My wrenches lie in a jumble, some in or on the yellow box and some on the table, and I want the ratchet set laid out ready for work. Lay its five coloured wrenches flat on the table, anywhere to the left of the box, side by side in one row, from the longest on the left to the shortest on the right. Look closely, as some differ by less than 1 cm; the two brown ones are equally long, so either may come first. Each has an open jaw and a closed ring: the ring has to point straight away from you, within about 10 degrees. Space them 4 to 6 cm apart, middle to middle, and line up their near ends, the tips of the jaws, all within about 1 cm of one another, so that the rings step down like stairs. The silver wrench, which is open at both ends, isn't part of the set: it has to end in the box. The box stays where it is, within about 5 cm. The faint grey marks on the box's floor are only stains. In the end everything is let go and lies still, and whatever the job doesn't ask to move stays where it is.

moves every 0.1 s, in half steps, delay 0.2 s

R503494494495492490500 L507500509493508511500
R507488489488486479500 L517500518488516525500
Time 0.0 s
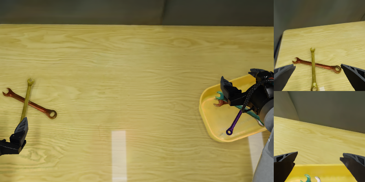C572 R565708328474558577595504530079e557701213 L416705300519557580597500477079e426693177

R509484489486482475500 L522494524487522529500
R509482489488480475500 L524494524488524527500
R511482489488480475500e573470520 L522496524486524527500
R509484489486480477500e574464523 L520498522486524525500
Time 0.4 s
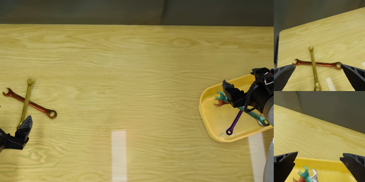C572 R566707326475568569592495539079e569698214 L418705303517567572593513465079e415691183

R507482491486480479500 L518496524486526525500
R511486489486478477500 L518496526484524523500e494516592
R513486489486478479500 L523490530484526519500e472494592
R513488489484478481500 L518490528484526521500
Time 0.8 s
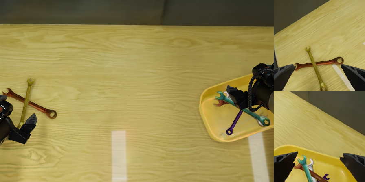C572 R568703323476578558583485554079e584690218 L421706307515578561581525447079e403688196

R513488489484478481500 L510494525484526521500
R513486487484478481500 L512496525482526519500
R511488487483478482500e562418525 L506498523480526518500
R515490487483478482500 L504496522480528518500
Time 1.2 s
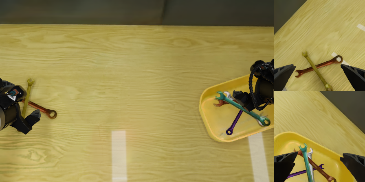C572 R569701320479587544570482569079e596678224 L425705311514587547566528430079e395682213

R519490488481478484500 L500498522481526516500
R513490487481478486500e540410530 L498498522479526516500
R519490490481478486500 L494496522477526514500e477406574
R519490490481478486500 L488494523477526514500
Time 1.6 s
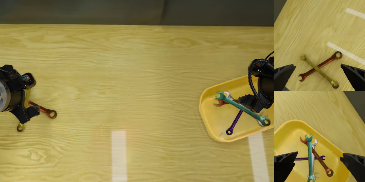C572 R571699317482594528556486582079e606662229 L427705315512594531547522414079e385666228

R517490489481478488500 L482496525477524514500
R517490489481478488500 L484496521475522510500
R519488490479480490500 L480496522473522510500
R517488491479480492500 L476494522471522510500
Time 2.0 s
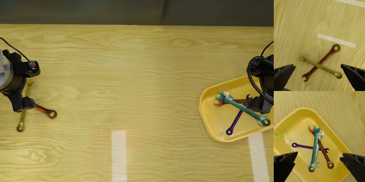C572 R573699313486598511539496592079e610646235 L426705319509599511528508404079e384649242

R519488492481480492500 L470494519473518510500
R516488495485484493500 L468494517477512508500
R512488497488488495500 L473496514481510506500
R506492501494494497500 L479498508492504505500
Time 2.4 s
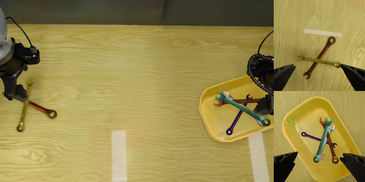C572 R575698310490599493525509596079e610632242 L423705322506599489512488401079e390633255

R506496501494494497500 L483498507494502503500
R504500496492492499500 L490498505490506501500e528470523
R506498497492494497500 L487498507490506503500
R504498496492494497500 L483498509490506503500
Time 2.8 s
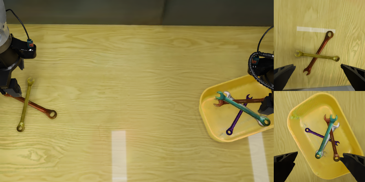C572 R576698309492599486519515597079e608626245 L421704323504598480507480402079e396626261

R504498496492492497500 L485498507490506501500
R504498496492494499500 L483498507492504505500
R504498498 L488498503496500504500
L492498501
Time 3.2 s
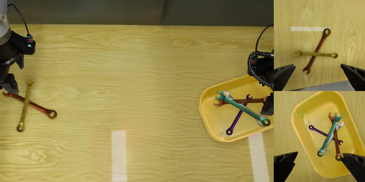C572 R577698308494598480514521597079e606622248 L419704324502596472503472404079e403621267

hold
hold
hold
R496518502506510497460
R496534504511522493460
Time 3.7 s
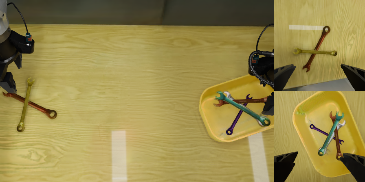C572 R578697308494598479514522597079e605621249 L418704324501596471503471404079e406620268

R496544498511526491463
R496544500513526493482
R494540497512522495493e507504489
R494534497508520497500e505500492
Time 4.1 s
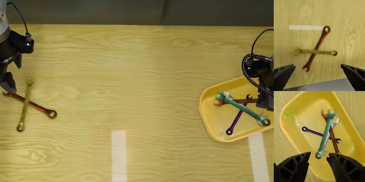C572 R577704309497599488530513595031e607623247 L418704324501596471503471404079e405620268

R498526498506516495500
R498516498504508498500
R496514496502506500500
R500514500504508498500
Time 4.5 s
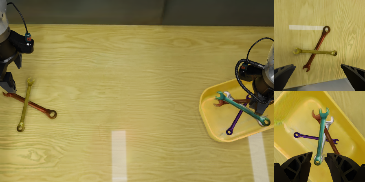C572 R576710309499600494543505590027e608624245 L418704324501596471503471404079e405620268

R498514498504508498500
R498512498504508498500
R498512500504508500500
R498512500504508500500
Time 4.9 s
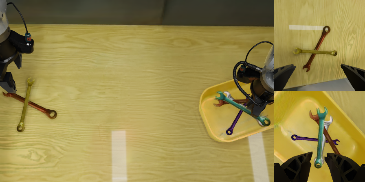C572 R576713309500600497548502588027e608626245 L418704324501596471503471404079e405620268

R498512498502506498500
R498506498
hold
hold
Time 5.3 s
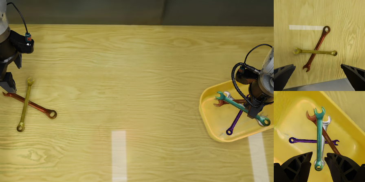C572 R576715310500600500552500586027e609627244 L418704324501596471503471404079e405620268

hold
R498526500
R498548500
R500552496
R500530498
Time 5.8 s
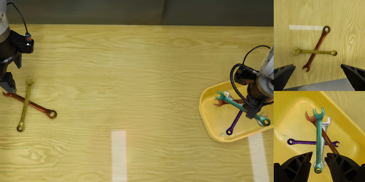C572 R575718310500600500552500586027e608628244 L418704324501596471503471404079e405620268

R500524498
R500524502
R500526498
R500522500
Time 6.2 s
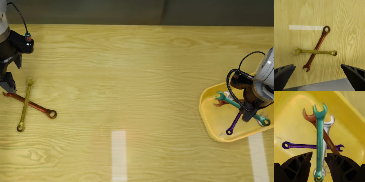C572 R575725310500600500552500586027e608630246 L418704324501596471503471404079e405620268

R500516500
R500514500
R500512500
R500512500e497492506
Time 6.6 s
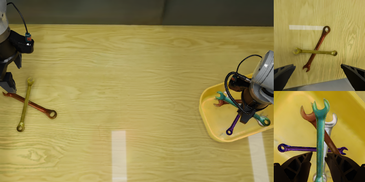C572 R575729309500600500552500586027e607632247 L418704324501596471503471404079e405620268

R500512502e495490508
R504508500
R504504500
hold
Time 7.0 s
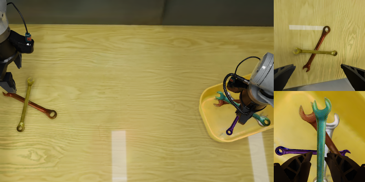C572 R575731309500600500552500586027e606631248 L418704324501596471503471404079e405620268

hold
hold
R502502500500500500473
R500500500500500500473
R500500500500500500488
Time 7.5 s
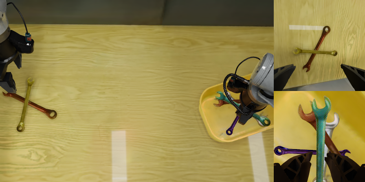C572 R575732309500600500552500586020e606631248 L418704324501596471503471404079e405620268

R500500500500500500488
R500500500500500500488
R502466498
R506434495
R504416502
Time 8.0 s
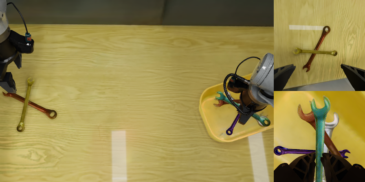C572 R575731309500600499552501586013e607631248 L418704324501596471503471404079e405620268

R502414504
R499448506
R501482506
hold
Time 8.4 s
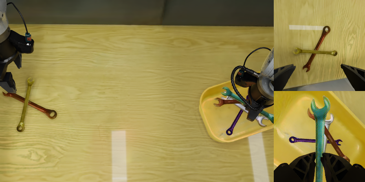C572 R576716309500600499552501586013e608626244 L418704324501596471503471404079e405620268

hold
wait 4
R480486500502488500490
R460472501502476500490
R448478501502466500490
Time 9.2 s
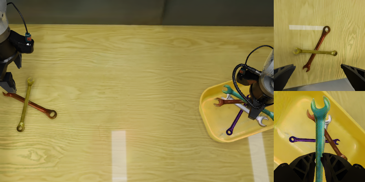C572 R576715309500600500551500586013e608625244 L418704324501596471503471404079e405620268

R446490503502462500490
R446500499500462500490
R446502501500460498490
R446504501500460498490
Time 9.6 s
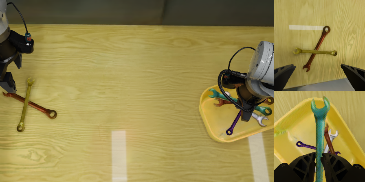C572 R566711309500600501529499596013e607623247 L418704324501596471503471404079e405620268

R446504499500462500490
R448504499500462500490
R448506499500460498490
R446508497500460498490
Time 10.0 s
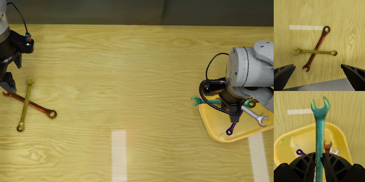C572 R555712310500600502500498600013e602621253 L418704324501596471503471404079e405620268

R446508497500462500490
R446508497500462500490
R446508497500462498490
R446508497500460498490
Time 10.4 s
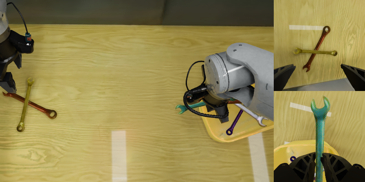C572 R544713310500600503472497596013e597619259 L418704324501596471503471404079e405620268

R446506497500460498490e471510528
R446506499500462498490e471512528
R440508499500462500490
R444506501502462500490
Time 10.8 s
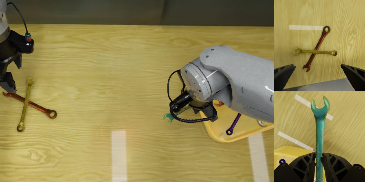C572 R534714310501600503446498584013e591619265 L418704324501596471503471404079e405620268

R446506501502462500490
R446506501502462498490
R444506501500462498490
R444508501500462498490
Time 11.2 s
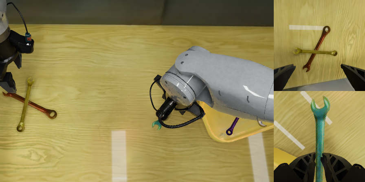C572 R523715310500600504424498565013e584619270 L418704324501596471503471404079e405620268

R446510503502462498490
R446512501502462500490e464518521
R446514501500462500490e464522521
R446522497500462498490
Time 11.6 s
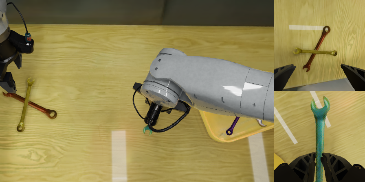C572 R512717310501600505409498541013e576620275 L418704324501596471503471404079e405620268

R448526499500462498490
R456534498500462498490
R466540499500464498490
R480528494498480500490
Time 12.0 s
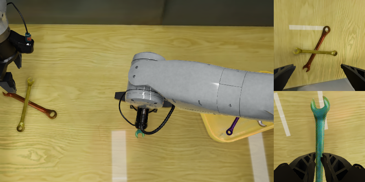C572 R502721310500600506401499513013e568623279 L418704324501596471503471404079e405620268

R492526497500494500490
R496530502500496500490
R496534498
R496528498500496500490e496526502
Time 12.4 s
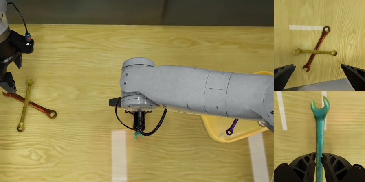C572 R498726311500600507400500500013e564626280 L418704324501596471503471404079e405620268

R496522498e496524502
R494518495
R496514500
R494514497498498500490
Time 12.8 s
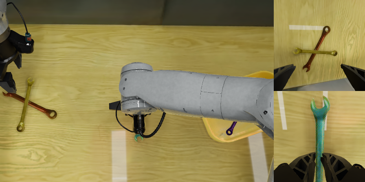C572 R498732310500600506400500498013e563630281 L418704324501596471503471404079e405620268

R494514499
R496514500
R498510498
R498506498
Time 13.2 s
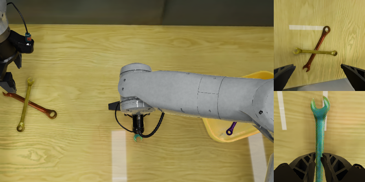C572 R497734310500600506400500497013e562631281 L418704324501596471503471404079e405620268

R498504500
hold
hold
R498502498
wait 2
R498500500500498500514 L500504498502490504460
R498500500500498500514 L499508494503480506460
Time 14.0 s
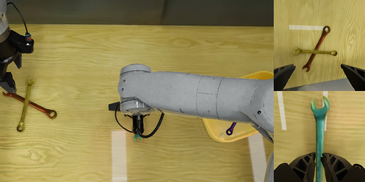C572 R497735310500600506400500497013e562632281 L418704324501596471503471404079e405620268

R500500500502500500511 L497510490505476506461
L499510490505476506480e489478487
R506470499500506500500 L501508490503478506493e497476492
R512440501500512500500 L493506491503480508500
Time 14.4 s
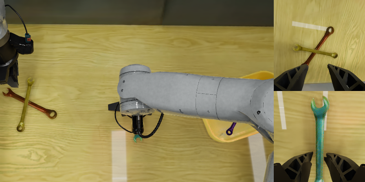C572 R497735310500600506400500496026e562631281 L417706323502597475519475405030e403619266

R507436507502510502500 L497504494503486506500
R525446508500520502500 L499506492504484504500
R548452506500532502500 L501508492506478505500
R535468509502522502500e541496486 L501506494502486502500
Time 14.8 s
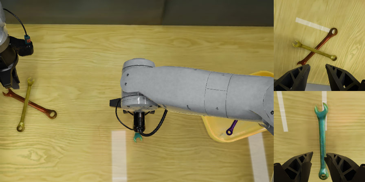C572 R500726310500600505400500505026e566627280 L417707322500597478533479408026e401616264

R540478505500520502500e544504482 L503504494502486502500e500486496
R554480503500530504500 L503506492506478505500e495484492
R542486504500524502500 L495504492503486506500
R544486504500522502500 L499506492502486504500
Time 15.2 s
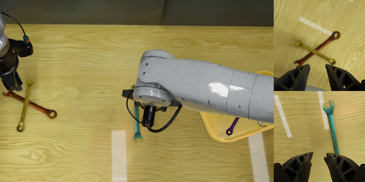C572 R509720311500600505403499523026e574625277 L417709321501598481547482413026e399615262

R558486505500530502500 L499508492504480504500
R548488506500524500500 L501506494502486502500
R546490504500522500500 L503506492502486500500
R560490503500530502500 L503510492506480503500
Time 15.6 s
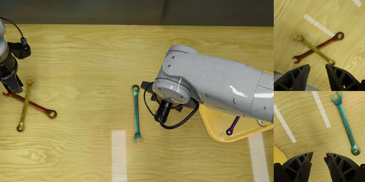C572 R519718312500600504409498541026e583625272 L416710319500599483558486420026e397614260

R548492504500522500500 L501508492502486502500e497492494
R548492504498522500500 L505508490502486502500e500488496
R560490503498532502500 L495506494505480506500
R550492506500524500500 L499506492502486502500
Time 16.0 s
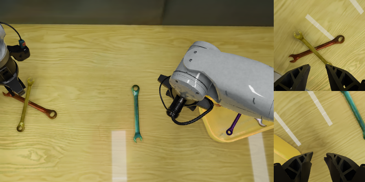C572 R529716313500600504417498556026e589624267 L416711318501599486568489427026e395615258

R548494504500522500500 L497504494502486502500
R562490505500532500500 L499506492504478502500
R550492504500524500500 L493504493504486504500
R548492504500522500500 L493506491502488504500
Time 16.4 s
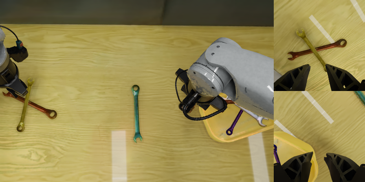C572 R539715313500600503429498571026e595624263 L416713317502599489578492437026e395612257

R562492503498532500500 L499508490504480502500e508478499
R550494504500524500500 L497506492502486504500
R550492506500524500500 L495504494502486504500
R562490505500532502500 L499506494504480502500
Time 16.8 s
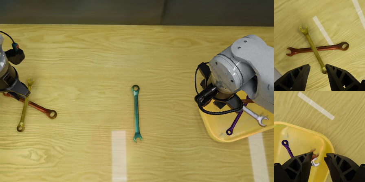C572 R550713314500600502444499583026e600625257 L415714316501600491585495448026e396608257

R548492506500524500500 L501506492504486502500e510480499
R548494504500524500500 L501506492504486502500e518472504
R562492505498530500500 L493506491504480504500
R552494505498524500500 L493506491502486502500
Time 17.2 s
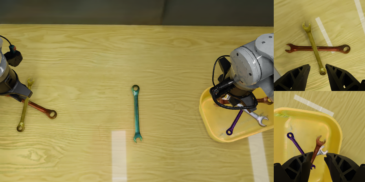C572 R560712315500600502459499591026e603625253 L415715315501600494591497459026e397606256

R542498504500522500500 L499504494502488500500
R546500502500524500500 L499506494504484500500e524472506
R550500504500524500500 L499506492504486500500e531466509
R530498503500514500500 L493502491500492504500
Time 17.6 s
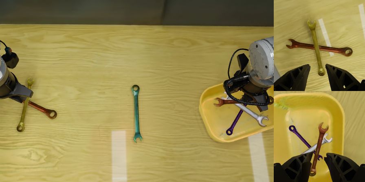C572 R570711316500600501476499597026e605625249 L415717314501600497595498470026e398603255

R520508500500510500500 L495502494500494502500
R518514500500510500500 L498502498502492502500
R518518500498510500500 L498504496502492500500e518486506
R514514499498508500500 L500502496500496500500e521484508
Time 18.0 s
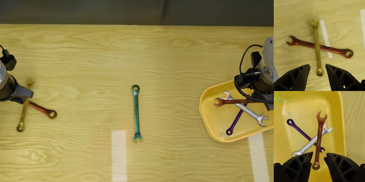C572 R576712317500600501486499599026e607626248 L414717313500600498597500478026e401599256

R512512499500506500500 L496500496500496502500
R508510499500504500500 L498502498
R508510499498506500500 L500502498500496500500
R510508499500506500500 L500502498e516490505
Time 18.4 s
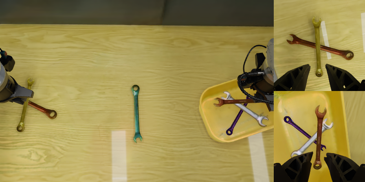C572 R578715317500600501490499600026e607627247 L414718313500600499598500482026e404597257

R508508499500504498500 L500502498500498502500e518488506
R508508499 L498500498502498502500
R504506498
hold
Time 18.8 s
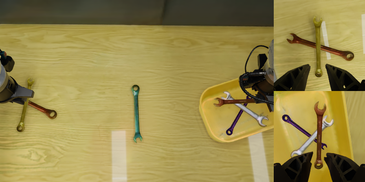C572 R580716317500600500494500600026e607627247 L414718312500600500599500484026e405596258

hold
hold
hold
hold
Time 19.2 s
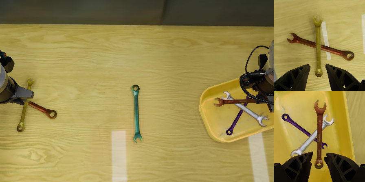C572 R580716317500600500494500600026e607627247 L414718312500600500599500484026e405596258

hold
R500526500 L500528498
R500548500 L500548498
R500552496 L499552494498498500500
R500530496 L498530498
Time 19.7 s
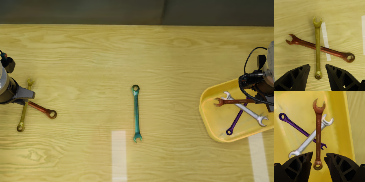C572 R580720317500600501494499600026e606628248 L414721312500600501599500485026e405597259

R500524498 L500524500
R500526500 L500526502
R500526498 L500528498
R500520498 L500522500
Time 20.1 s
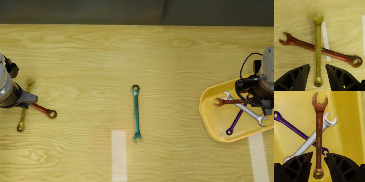C572 R581727317501600501494499600026e605630250 L414728312500600500599500485026e405601261

R500516498 L500518500
R500514500 L500514500
R500512500 L500514500
R500510500 L500512502
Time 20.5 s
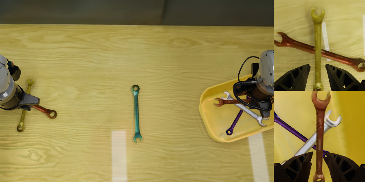C572 R581731317501600500494500600026e605631251 L414732312500600500599500486026e406604263

R500510500 L500512500
R500510500 L500512500
R500508500 L500508500
R500504500 L500504502
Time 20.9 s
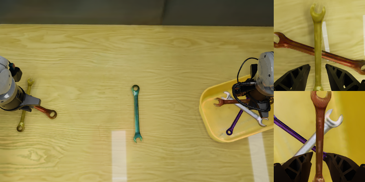C572 R581733317501600500494500600026e604632251 L414734312500600500599500486026e406606264

hold
hold
hold
hold
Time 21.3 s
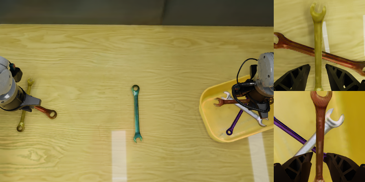C572 R581733317501600500494500600026e604632251 L414735312500600500599500486026e406606264

R498500500500502500474 L500500500500500500474
R498500500500502500474 L500500500500500500474
R500500500500500500488 L500500500500500500488
R500500500500500500488 L500500500500500500490
R500500500500500500488 L500500500500500500490
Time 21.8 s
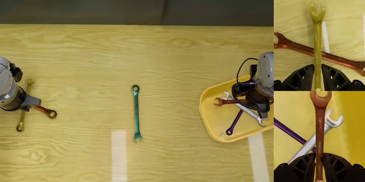C572 R581733317500600500495500600013e604632251 L414735312500600500599500485011e406606264

L500500500500500500490
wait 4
R500462500 L500478500
R500422500 L500456500
R499400508 L498442502
R499398510 L498442500
R499438508 L500466502
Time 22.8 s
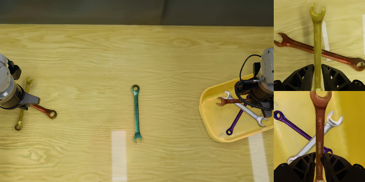C572 R581725315501600498494502600013e606630249 L414729312500600500599500485011e406603262

R499476510 L500488502
R502496502
hold
hold
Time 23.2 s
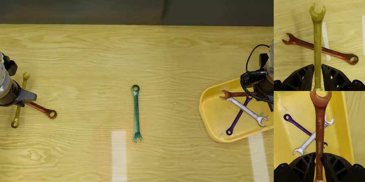C572 R581715316500600500494500600013e607627247 L414724312500600500599500485011e405599260

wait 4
R472486500500488500490
R444474497502478500490
R452478502502482502490
R450492502502480502490
R436502500502472500490
R440502499502474500490
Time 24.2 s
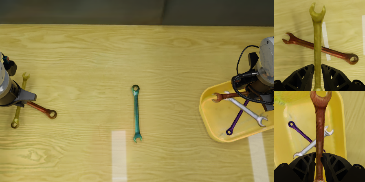C572 R573711316500600500483500599013e606625249 L414724312500600500599500485011e405599260

R442504499500476500490
R434508498502470500490
R442506499502474500490
R444508497500476500490
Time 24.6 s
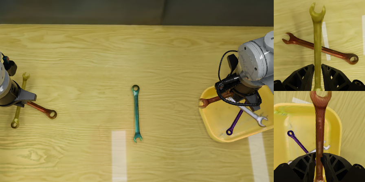C572 R561712316500600502465499594013e603625253 L414724312500600500599500485011e405599260

R434508498502470498490
R440508497502476500490
R440508497500476500490
R434510498500470500490
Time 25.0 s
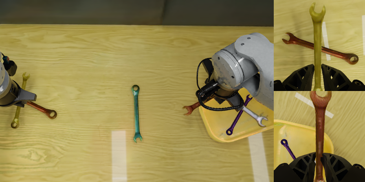C572 R549713316500600503448498585013e599624258 L414724312500600500599500485011e405599260

R442506499502476500490
R444508497502476500490
R432510498502470500490
R442508497500476500490
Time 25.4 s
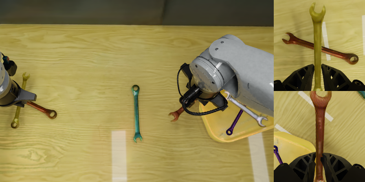C572 R538715315500600504434497575013e593624264 L414724312500600500599500485011e405599260

R442506497500476498490
R434508498502470498490
R442508497502476500490
R444508499502478500490
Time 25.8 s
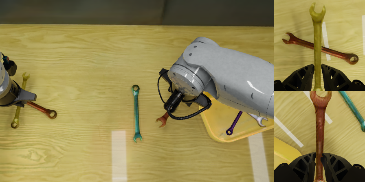C572 R526716315501600505421498561013e586624269 L414724312500600500599500485011e405599260

R434508500502472498490
R442506497500476500490
R442508497500476500490
R434510498502472498490
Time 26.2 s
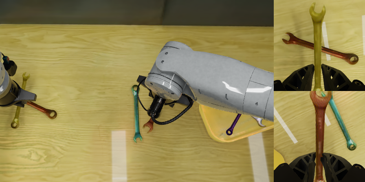C572 R514717314500600506411498545013e578625275 L414724312500600500599500485011e405599260

R440508495500476500490
R442512497500476500490e458520516
R434516500502472498490e450524518
R442514493500476500490
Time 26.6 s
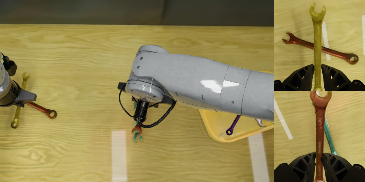C572 R503719314500600507404499528013e569626279 L414724312500600500599500485011e405599260

R446522495500476500490
R446528499502474498490
R450528494500478498490
R472532494500488500490
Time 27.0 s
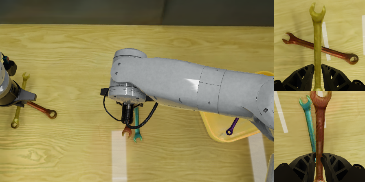C572 R492722315500600508400499509013e561629281 L414724312500600500599500485011e405599260

R486534497500494500490
R492534495498494498490
R490528497
R492522497
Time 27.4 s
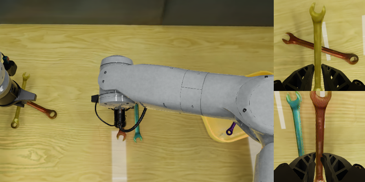C572 R487728314500600509400500501013e555633282 L414724312500600500599500485011e405599260

R494518497500498500490
R496516498
R496516496498496500490
R494514495
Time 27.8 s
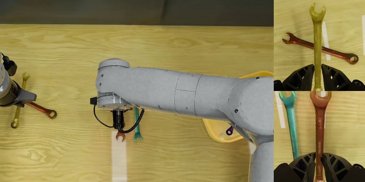C572 R486732314500600509400500499013e553635283 L414724312500600500599500485011e405599260

R494514497
R494512497e500516498
R496508498e502514498
R496502496
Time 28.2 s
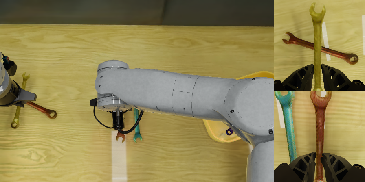C572 R485734314500600508400501497013e552636283 L414724312500600500599500485011e405599260

hold
hold
hold
hold
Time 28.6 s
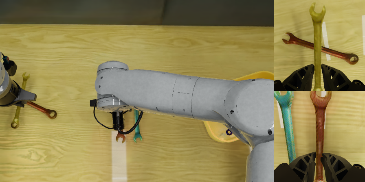C572 R485735314500600508400501497013e552638283 L414723312500600500599500485011e405599260

hold
R498500500500498500517 L518500500500516500490
R500500500500498500517 L536500499500532502490
R500500500500500500512 L550500500500538500490
L550502498500540498490
R500478500 L548504498500540500490
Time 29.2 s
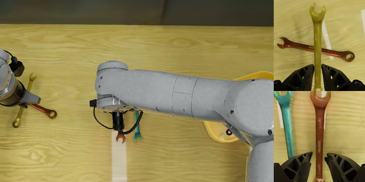C572 R485735314500600508400500497028e552637283 L418723312499600500596501471011e407598260

R500456500 L550504498502538500490
R510444503502494500500 L550502498502538500490
R520446502500490500500 L551502496500540500490
R534456501500488500500 L550502498500540500490
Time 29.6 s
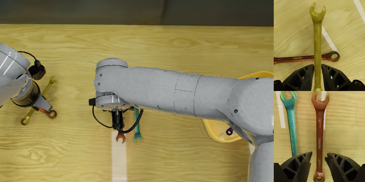C572 R485730313500600508400501496028e553635282 L427723312499600502583502445011e410598262

R542464502500488500500 L548502498500538500490
R550474500498486500500 L548502498500538500490e513506511
R554480501500486498500e553494487 L550502498500540500490e513506511
R556486499500488498500e554498483 L552504497500538500490
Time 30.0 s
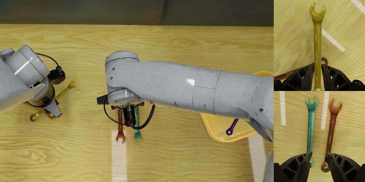C572 R492721313500600507401501487028e561629281 L437723312499600503564503423011e415597265

R553488495498488500500 L550504498500538500490
R554490497498488500500 L549502496500540500490
R556492499498488500500 L546502498502540500490
R558496497498486498500 L548502498500538500490
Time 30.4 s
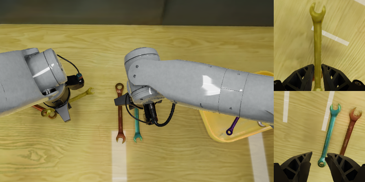C572 R503718313500600506403501477028e571628278 L446724312499600503540503408011e420597267

R558496497500486498500 L548502498500538502490
R556496497500488500500 L548502500502540502490e521506510
R556496497498488500500 L548502498500540502490e517508510
R559494495498488498500 L551502496500538500490
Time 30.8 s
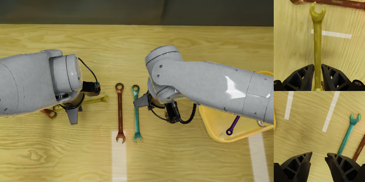C572 R514717313500600506406502467028e581627273 L456724312499600505512505401011e426597269

R559494495498488498500 L550502500502538500490
R556496497498488500500 L548502498500538502490
R556496497498488500500 L548502498500538502490
R557496495498488500500 L548502500502538502490
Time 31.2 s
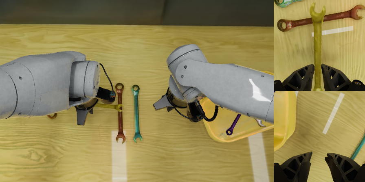C572 R526716312500600505410502457028e589626268 L465724312499600505483505402011e432597271

R554494497498488500500 L546502500502540502490
R555496495498488500500 L546502500500540502490e523510508
R560494497500488498500 L546502500500538502490e519512508
R564490500500488496500 L550502498500538500490
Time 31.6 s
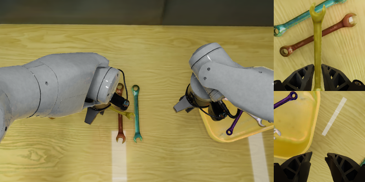C572 R536715311499600503414501449028e596624262 L474724312499600507455505411011e439597272

R562490499498488496500e500438480 L551502496500538502490
R562490499498488498500e502450478 L548502498500538502490
R562490501500488498500 L548502500502540502490
R562492501500488498500 L546502500502538502490
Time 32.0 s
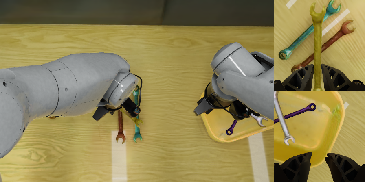C572 R548714310499600502420500440028e597612257 L484724312500600507432505427011e445599273

R558496497498488500500e512482475 L548504498500538502490e526514504
R560496497498490498500 L546504498500538502490e524518506
R562494499500490498500 L548506498500538502490
R558498499500490500500 L548508498502538504490
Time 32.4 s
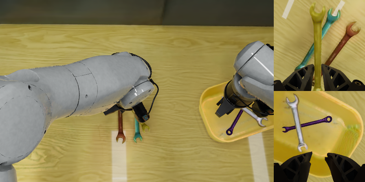C572 R559713310500600501427501432028e599608252 L493724312500600508414504449011e452600273

R558500497498490500500e491464489 L548510498502538504490
R556504497498490500500e482458498 L544512498500538502490e515528507
R560504499501490494500 L538514499500534502490e505530510
R542504498500494496500 L530512497500522500490
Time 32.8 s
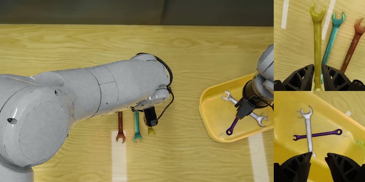C572 R570713310498600501433499425028e600605249 L502726312499600509403502476011e458603273

R522510498498496500500 L520518496500512500490
R512514499e487490513 L514522497500508500490
R510516497e485490515 L510522499500508500490e495530512
R512512497 L508520499500506502490e489530511
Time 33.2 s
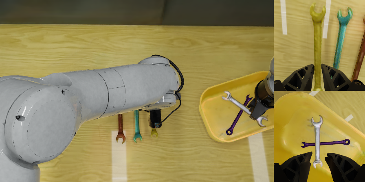C572 R576715310499600501437500422028e599602249 L507729312500600509401501490011e459608275

R510510499500498498500 L510516497498502500490
R508510499 L510512497498504498490
R506508499 L506510499
R506508499 L504512498500504500490
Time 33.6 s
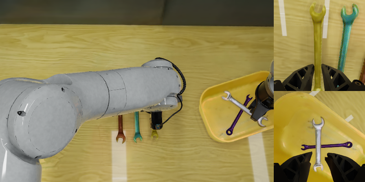C572 R577717310499600501438500421028e597601251 L509732312500600509400501493011e459612276

R506508499e489494509 L504512498
R506508499e489494509 L504510498500504502490e491522507
R508504499 L504506498e489520507
R506502501 L508504497
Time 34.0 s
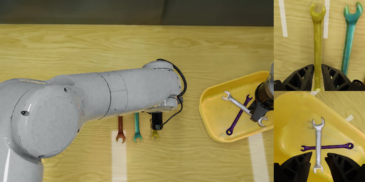C572 R578718310499600501438500421028e596601251 L509734312500600510400500496011e459614277

R504502498 L504502498
hold
hold
hold
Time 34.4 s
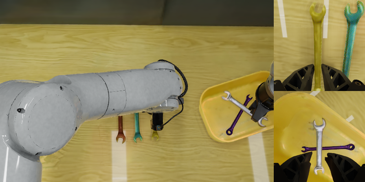C572 R579718310500600501438501421028e596601252 L510735311500600509400500497011e458616277

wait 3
R500516500 L500500502500500500515
R500532500 L500500502500500500515
R500538498 L500500500500500500511
R500538498498498500500
R498536500 L500470498498500500500
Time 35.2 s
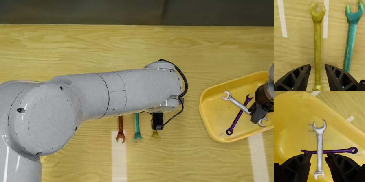C572 R579723309500600501438501421028e596603254 L510735312500600509400500497024e458616277

R498530500 L500446498496500500500e472478500
R498524500 L502440504e470478499
R498514502 L504466500
R498512502 L502472498496500498500
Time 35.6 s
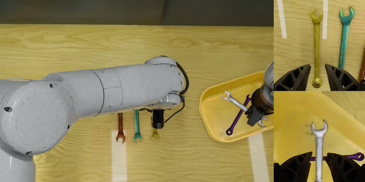C572 R579729309501600500439500421028e595606257 L509728311499600508400500496024e455613277

R498512502 L498470498492500499500
R498512502 L500468502
R498508502 L502474504496500500500
R498506502 L500480502
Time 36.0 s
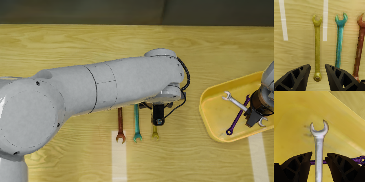C572 R579732309501600500439500421028e595608258 L510722311500600504400500497024e453611277

R498506502 L502484504
R498504504 L502484502498498500500
R498504504 L500486500
R498504502 L500486504
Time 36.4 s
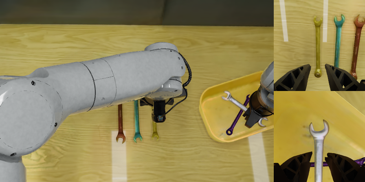C572 R579734309501600500439500421028e595609258 L510719311500600502400500497024e452609277

L500488502498500498500
R498502502 L500490500
L500492500
L500494502
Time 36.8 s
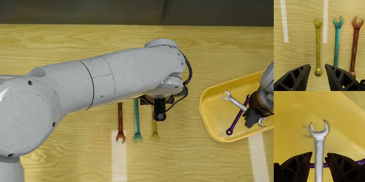C572 R579734309501600500439500421028e594609259 L510717311500600501400500497024e452608276

R498500504
R498500504
hold
hold
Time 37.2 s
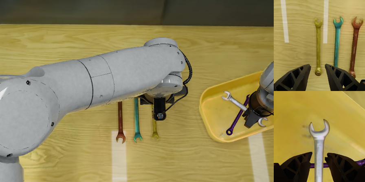C572 R579735309500600500439500421028e594610259 L510716311501600501400501497024e451608276

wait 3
R500500500500500500472
R500500500500500500472
R500500500500500500486
R500498500500500500486
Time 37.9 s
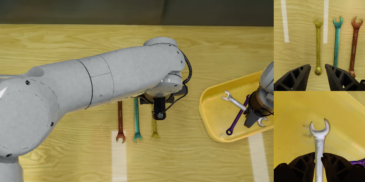C572 R579735309500600500439500421015e594609259 L510716311501600501400501497024e451608276

R500498500500500500486
R498464502
R494426503
R495408508
R499406506
R502444504
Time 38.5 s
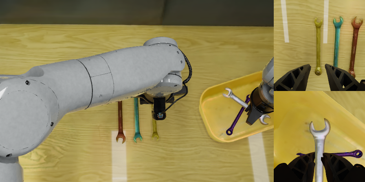C572 R578725310500600499439500421015e595605256 L510716311501600501400501497024e451608276

R502480502
R503500494
R502502496
R504502498
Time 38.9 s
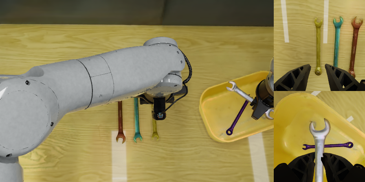C572 R578716310500600500439500421015e595599252 L510716311501600501400501497024e451608276

R504500498
R502500496
hold
hold
hold
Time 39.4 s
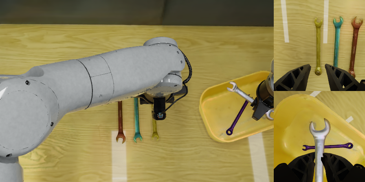C572 R578716310500600500439500421015e595599252 L510716311501600501400501497024e451608276

R494500499500514500490 L474502500500518500500
R488500499500530502490 L448502501500534500500
R482498498500534502490 L433502504500536502500
R482500496500534502490e494494503 L436502502500538502500
R480500498500532502490e483486509 L438504501498538500500e440504499
R490498497498532498490 L438504499498538500500e434510498
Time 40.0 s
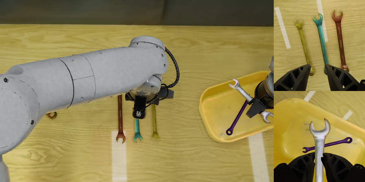C572 R577716310500600500423500436015e597601251 L500716312501600501402500521024e444606276

R488498497498532500490 L442506497498538500500
R482498498500532502490e477480512 L442506495498538500500
R482498496500532500490e466472517 L440504497498538498500
R492496497498532496490 L442504497498538498500
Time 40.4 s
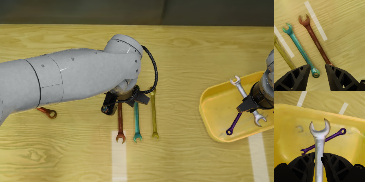C572 R574716309499600499409498458015e595599252 L486716313500600501413499548024e431607275

R488498499498532498490 L442506497498538500500
R488498499500532500490 L444506495498538500500e451510484
R488500497500532500490 L444506495496536498500e461496483
R488500497498534498490e471482514 L438502499498536500500
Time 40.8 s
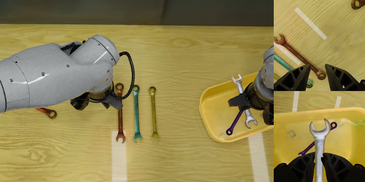C572 R571715309499600499402498482015e589595255 L473717313500600501431499572024e418611272

R488498497498534498490e469482513 L436502502500536500500
R490498497498532498490 L440502501498538500500
R490498497498532498490 L438502501498538500500e505454484
R488498499498532498490 L434502502500538502500e509452485
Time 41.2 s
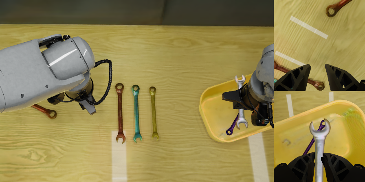C572 R568715308498600498400498508015e585592257 L461717314501600500454500589024e411609268

R488498497498532500490 L425502504502538504500
R488500497498534500490 L432502500500538502500
R488500497498534498490 L434502500500538502500
R488498497498532498490 L436502502500538500500
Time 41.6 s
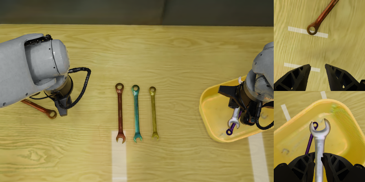C572 R565715307497600497406498533015e582590258 L448718314501600500483500598024e410602265

R488514495498530498490e501510508 L434502502500536500500
R488530497500526498490e505522514 L431502504500536502500
R488548495500514502490 L442502503500534502500
R494554495 L452502502500526502500
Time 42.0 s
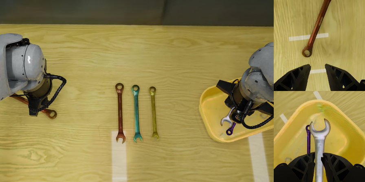C572 R564716307498600497417500555015e580591260 L435718315501600500512500599024e407600262

R498550498 L462500501498520500500
R498536500 L474500502498514500500
R498528502 L476500504500512500500
R498526502 L476502502500514500500
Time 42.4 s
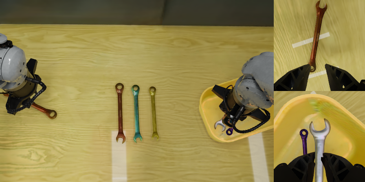C572 R563726306497600497419500558015e580597264 L426718315501600499530501595024e405600260

R498522502 L476502500500512502500
R498518502 L482500500500508502500
R498514504 L486500501500508500500
R498512502 L488500501500506500500
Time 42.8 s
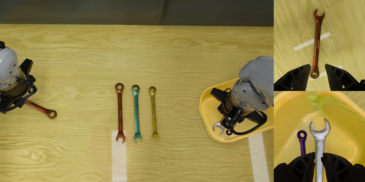C572 R563731306497600497419500558015e580600266 L422719315500600499539501592024e404600260

R498510502 L490500501500506500500
R498510504 L490500501500506500500
R498512504e506514503 L488500501500506500500
R498510504e506512503 L490500501
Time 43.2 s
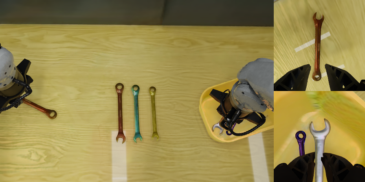C572 R563733306497600497419500558015e580602267 L420719315500600499543501590024e404600259

R498504500 L494500501
hold
hold
hold
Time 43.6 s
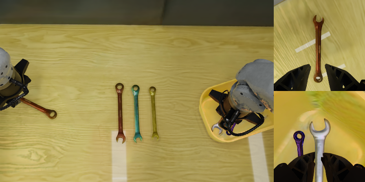C572 R563734306498600497419500558015e580603268 L418719316500600499545501589024e403601259

hold
R498500502500500500514
R500500502500500500510
R500500500500500500507
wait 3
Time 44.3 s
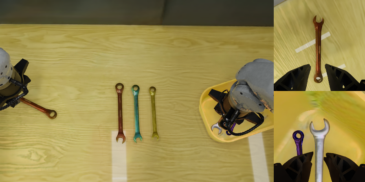C572 R562734307498600497419500558025e580603267 L418719316500600499545501589024e403601259

R508462499
R516424499500498498500
R544418504506496497500
R568432500508496497500e548462436
R549464496e536484457
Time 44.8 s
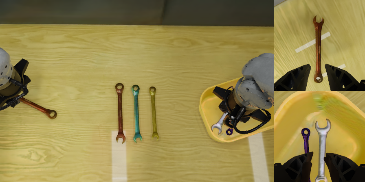C572 R565725306499600497418500557025e582598263 L418719316500600499545501589024e403601259

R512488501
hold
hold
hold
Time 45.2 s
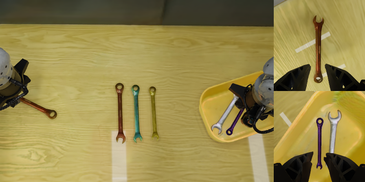C572 R573719306500600500417500556025e587594257 L418719316500600499545501589024e403601259

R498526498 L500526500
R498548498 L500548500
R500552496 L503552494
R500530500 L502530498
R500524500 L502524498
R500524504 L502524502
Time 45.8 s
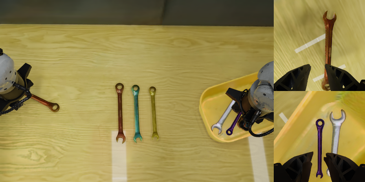C572 R572726305500600500417500556025e587598260 L418726316501600499545501589024e404605262

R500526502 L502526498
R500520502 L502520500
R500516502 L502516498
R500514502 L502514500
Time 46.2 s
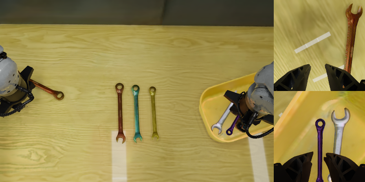C572 R572731305500600500417500556025e587601262 L418731316501600499545500589024e404608263

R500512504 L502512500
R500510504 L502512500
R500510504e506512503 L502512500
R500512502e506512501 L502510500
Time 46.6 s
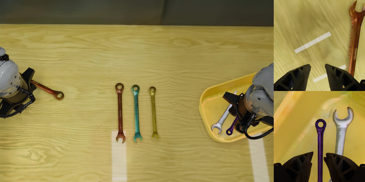C572 R572734305500600499417500556025e586603263 L418734315500600499545501589024e405609264

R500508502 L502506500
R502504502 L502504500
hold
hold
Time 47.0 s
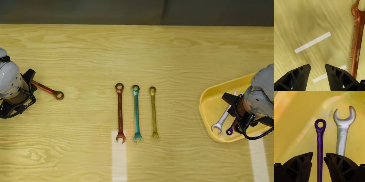C572 R572735305500600500417500556025e587605263 L418735315500600499545501589024e405610265

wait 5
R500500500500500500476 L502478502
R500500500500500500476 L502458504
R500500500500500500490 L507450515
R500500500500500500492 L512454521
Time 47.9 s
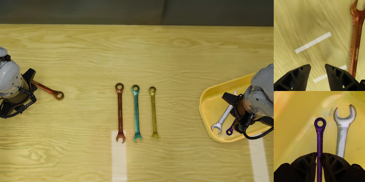C572 R572735306500600500417500556010e587605264 L418733316500600499545501589024e405609265

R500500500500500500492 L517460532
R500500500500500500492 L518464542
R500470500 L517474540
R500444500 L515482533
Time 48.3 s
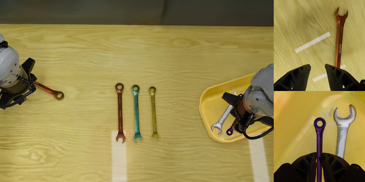C572 R572735306500600500417500556009e587604263 L420724320500600499545501589024e407606264

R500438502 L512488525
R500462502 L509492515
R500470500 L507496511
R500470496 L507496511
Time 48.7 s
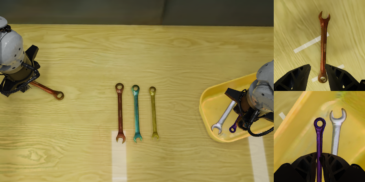C572 R572726306500600500417500556009e588599259 L423721327500600499545500589024e410606267

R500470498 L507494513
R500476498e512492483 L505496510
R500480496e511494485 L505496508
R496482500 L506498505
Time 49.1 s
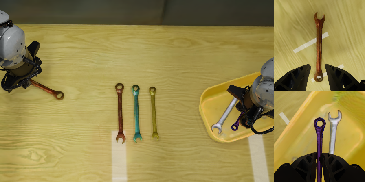C572 R573721306500600500417500556009e588596257 L424720329500600499545500589024e411607268

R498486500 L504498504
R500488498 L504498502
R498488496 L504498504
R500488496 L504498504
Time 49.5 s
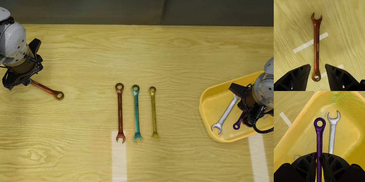C572 R572718306500600500417500556009e590595255 L425719331500600499545500589024e412607268

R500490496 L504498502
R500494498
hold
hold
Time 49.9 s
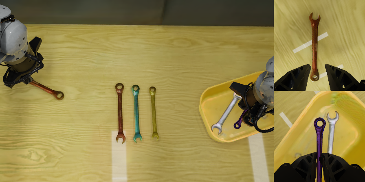C572 R572716306500600501417500556009e590594254 L425719332500600500545500589024e413608269

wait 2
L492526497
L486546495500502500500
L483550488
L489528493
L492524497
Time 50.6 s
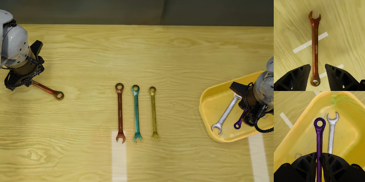C572 R572715306500600500417500556009e590594253 L424724331501600499546500589024e413610270

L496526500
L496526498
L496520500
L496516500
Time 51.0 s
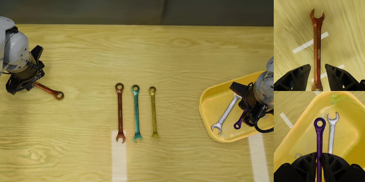C572 R572715306500600500417500556009e590594253 L423730330501600499546500589024e413614271

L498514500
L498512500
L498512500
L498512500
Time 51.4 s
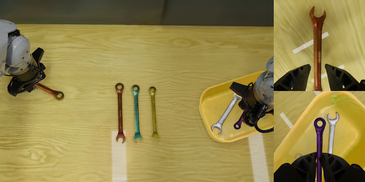C572 R572715306500600500417500556009e590594253 L423733330501600499546500589024e413616271

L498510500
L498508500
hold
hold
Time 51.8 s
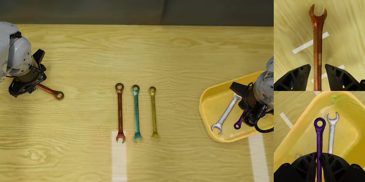C572 R572715306500600500417500556009e590594253 L423735330500600499545501589024e414617272

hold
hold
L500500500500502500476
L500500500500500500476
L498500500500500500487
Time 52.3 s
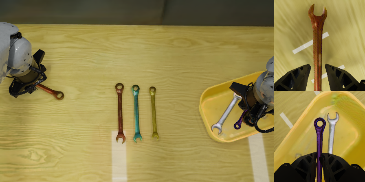C572 R572715306500600500417500556009e590594253 L423735330500600499546501589019e414617272

L500500500500500500487
L500500500500500500487
L500454500
L500410500
L499430508
L501476506
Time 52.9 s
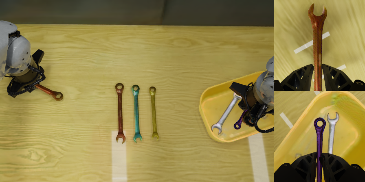C572 R572715306500600500417500556009e590594253 L423730329500600498546502589014e413615271

hold
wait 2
R488500499500516500492 L513498493500486500490
R476500500500532500492 L523498488500472500490
R468498501500536500492 L529498488500470500490
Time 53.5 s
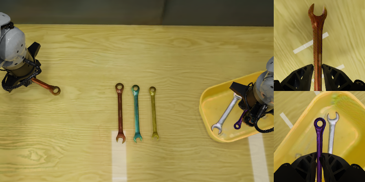C572 R572715306500600500419500558009e590594254 L423724330500600499544501590014e412610269

R466498501500538500492 L529498490500470500490
R466500503500536500492 L531498491500470500490
R468500501500536500492 L531496491502470500490
R468500501500536500492e503512506 L531496491502472500490
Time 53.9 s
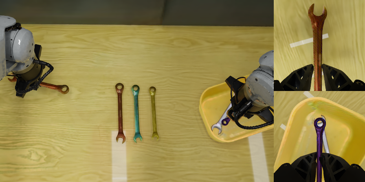C572 R566715306500600500439500579009e588593255 L428725327500600499522501598014e412609269

R468500501500536500492e505516506 L531498489500472498490
R464500501500538502492 L531498491500470498490
R466500501500538500492 L529498490500470500490
R468500501500536500492 L529498488500470500490
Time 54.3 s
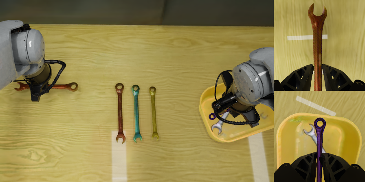C572 R560715306500600500464500593009e587595257 L434724325500600499499501600014e412608269

R466500501500536502492 L531500489500470498490
R466498503502538500492 L531500489500470498490
R468498503502538500492 L529500488500470500490
R466500501500536502492e511528509 L529500486500470500490
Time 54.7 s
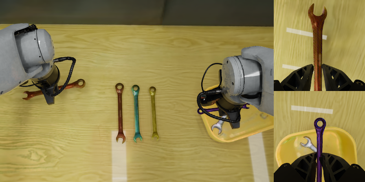C572 R554714306500600500493500600009e586597259 L440724323500600500475500597014e412609269

R466500501500536500492e513530509 L531502487500470498490
R464500503500538502492 L531502487500470498490
R465500505500538502492 L531500487500470500490
R469500505502538500492 L531500487500470500490e514494505
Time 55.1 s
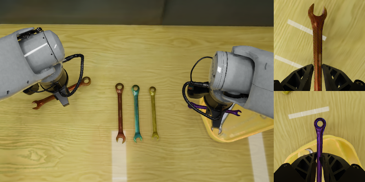C572 R547714306501600499521500598009e587601261 L445724321500600500453500588014e411610268

R470500503502538500492 L531500487500470498490e521486508
R468502501500538502492e485502515 L523500492500472502490
R468504501500538502492e475492516 L523500490500470502490
R475502508502538498492 L529500488500470500490
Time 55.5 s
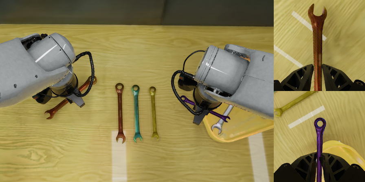C572 R540714306500600500549500587009e588605263 L452724318501600500433501574014e412610269

R476504504500538498492 L529502486500472500490e537474509
R472506504500536500492e456478518 L529502488500472500490e545468510
R471508506502536500492e448470520 L519500492502472504490
R481508508502538496492 L521502492502470502490
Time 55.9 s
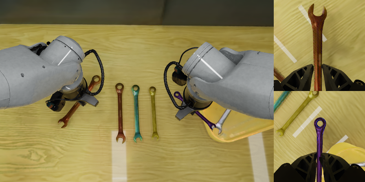C572 R534715306499600499572501569009e582604266 L458725316502600499417502556014e416609271

R479510506500538496492 L525502490500470500490
R480516504500536498492 L525502490500470502490
R480520504500536498492 L525504490502472502490
R484524501500538498492 L525506490502472500490
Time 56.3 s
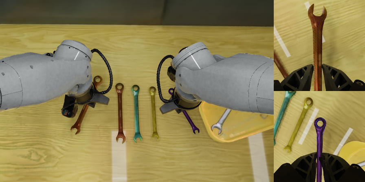C572 R528717307499600500589501545009e573600270 L463725313501600500406501535014e421606272

R486526503500538498492 L523506490500470500490
R490528501498538498492 L525510490500470502490
R492530501500538498492e511540513 L525514488500470500490
R496538500500522500492e525554512 L519520492500482500490
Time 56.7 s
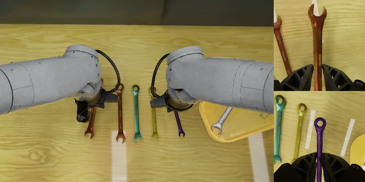C572 R524721307499600500598501518009e569602273 L468727312500600500401500512014e425606273

R492540495498506504492 L508522495500494500490
R498534500 L506520497500496500490
R498526502e518540506 L506514499
R498522502500502500492e524544502 L504512500500498500490
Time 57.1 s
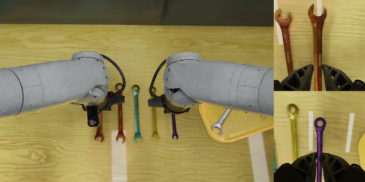C572 R523728307500600500600500505009e570610275 L471731310500600500400500501014e428608274

R496520498 L502510500e496516504
R498514500 L502508500500498500490e494514503
R500512502 L504506500
R500510504e518532498 L504506502
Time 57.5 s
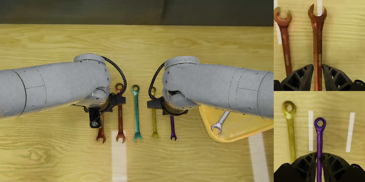C572 R523732307500600500600500504009e573616276 L471733310500600500400500499014e428610275

R500510502e522538496 L502506502500498500490
R498512500 L502506500
R498510500 L502504500
R500504502
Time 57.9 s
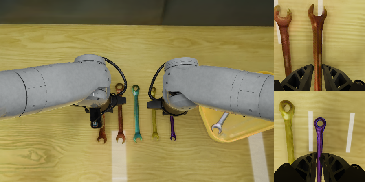C572 R522734307500600500600500504009e575620276 L472734310500600500400500498014e428611276

Re508512497
Re508512497
hold
hold
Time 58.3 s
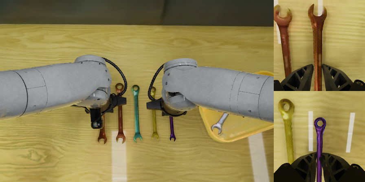C572 R522735307500600500600500504009e575622276 L472734310500600500400500498014e428612276

hold
Re486480505
Re465458509
R506498503e451446510
R506498505e445446509
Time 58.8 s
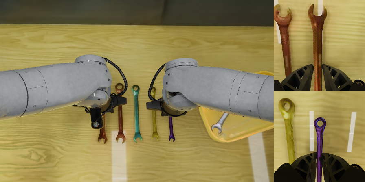C572 R522736307499600499600501503009e574620276 L472734310500600500400500498014e428612276

R506498503e437444507
R506498505e427442504
R509496507
R509496509
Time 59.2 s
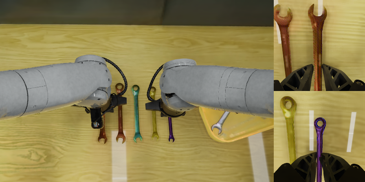C572 R521736306499600499600501504009e566613278 L472734310500600500400500498014e428612276

R504498504
hold
hold
hold
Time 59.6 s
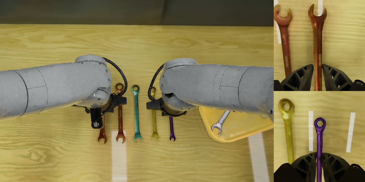C572 R522735307500600500600500504009e561609278 L472734310500600500400500498014e428612276

hold
hold
hold
hold
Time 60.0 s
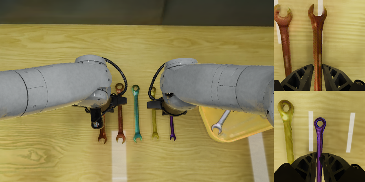C572 R522735307500600500600500504009e560608278 L472734310500600500400500498014e428612276

hold
R500500500500502500515 L500500500500498500515
R500500500500502500515 L500500500500498500515
R500500500500500500511 L502500500500500500512
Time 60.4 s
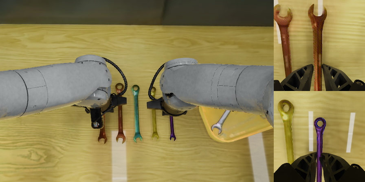C572 R522735307500600500600500503010e560608278 L472734310500600500400500498015e428612276

hold
hold
hold
hold
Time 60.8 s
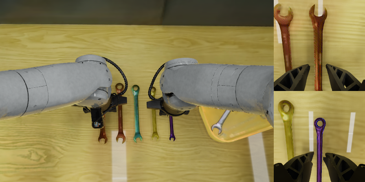C572 R522735307500600500600500503023e560608278 L472734310500600500400500497028e428611275

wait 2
R502476500 L500462500
R502454500 L502422500
R502442504e552486478 L507400507
R506442505e554488477 L510400505
R512444503 L510402503e472460471
R516444503 L510402505e470466473
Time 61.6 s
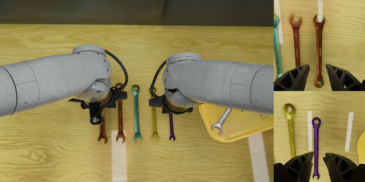C572 R524727307501600499600499503023e566605275 L473720309500600499400500497028e426603272

R520446504e547488472 L516404503
R522446506e551494470 L514402505
R510468505 L508440505
R502488504 L504480504
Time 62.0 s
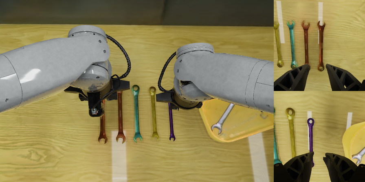C572 R528716307501600499600499503023e574602270 L475701309500600499400500497028e422595267

L498498500e492506501
hold
hold
hold
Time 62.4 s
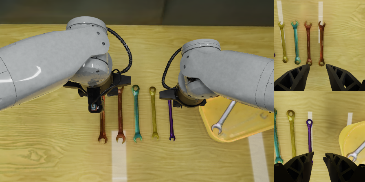C572 R529713307500600500600500503023e578601268 L475695310500600500400500497028e421593265

hold
hold
hold
hold
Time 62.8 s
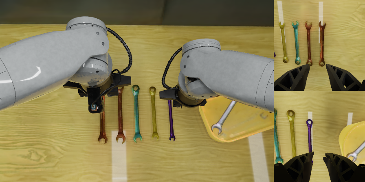C572 R529713307500600500600500503023e578601268 L476696310500600500400501497028e421593265

hold
hold
hold
hold
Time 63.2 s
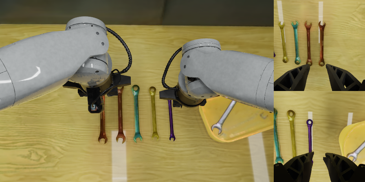C572 R529713307500600500600500503023e578601268 L475695310500600500400500497028e421593265

hold
hold
hold
hold
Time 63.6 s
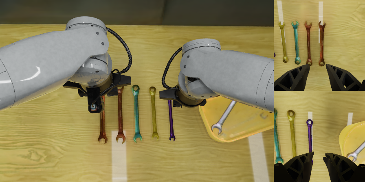C572 R529713307500600500600500503023e578601268 L475695310500600500400500497028e421593265

done
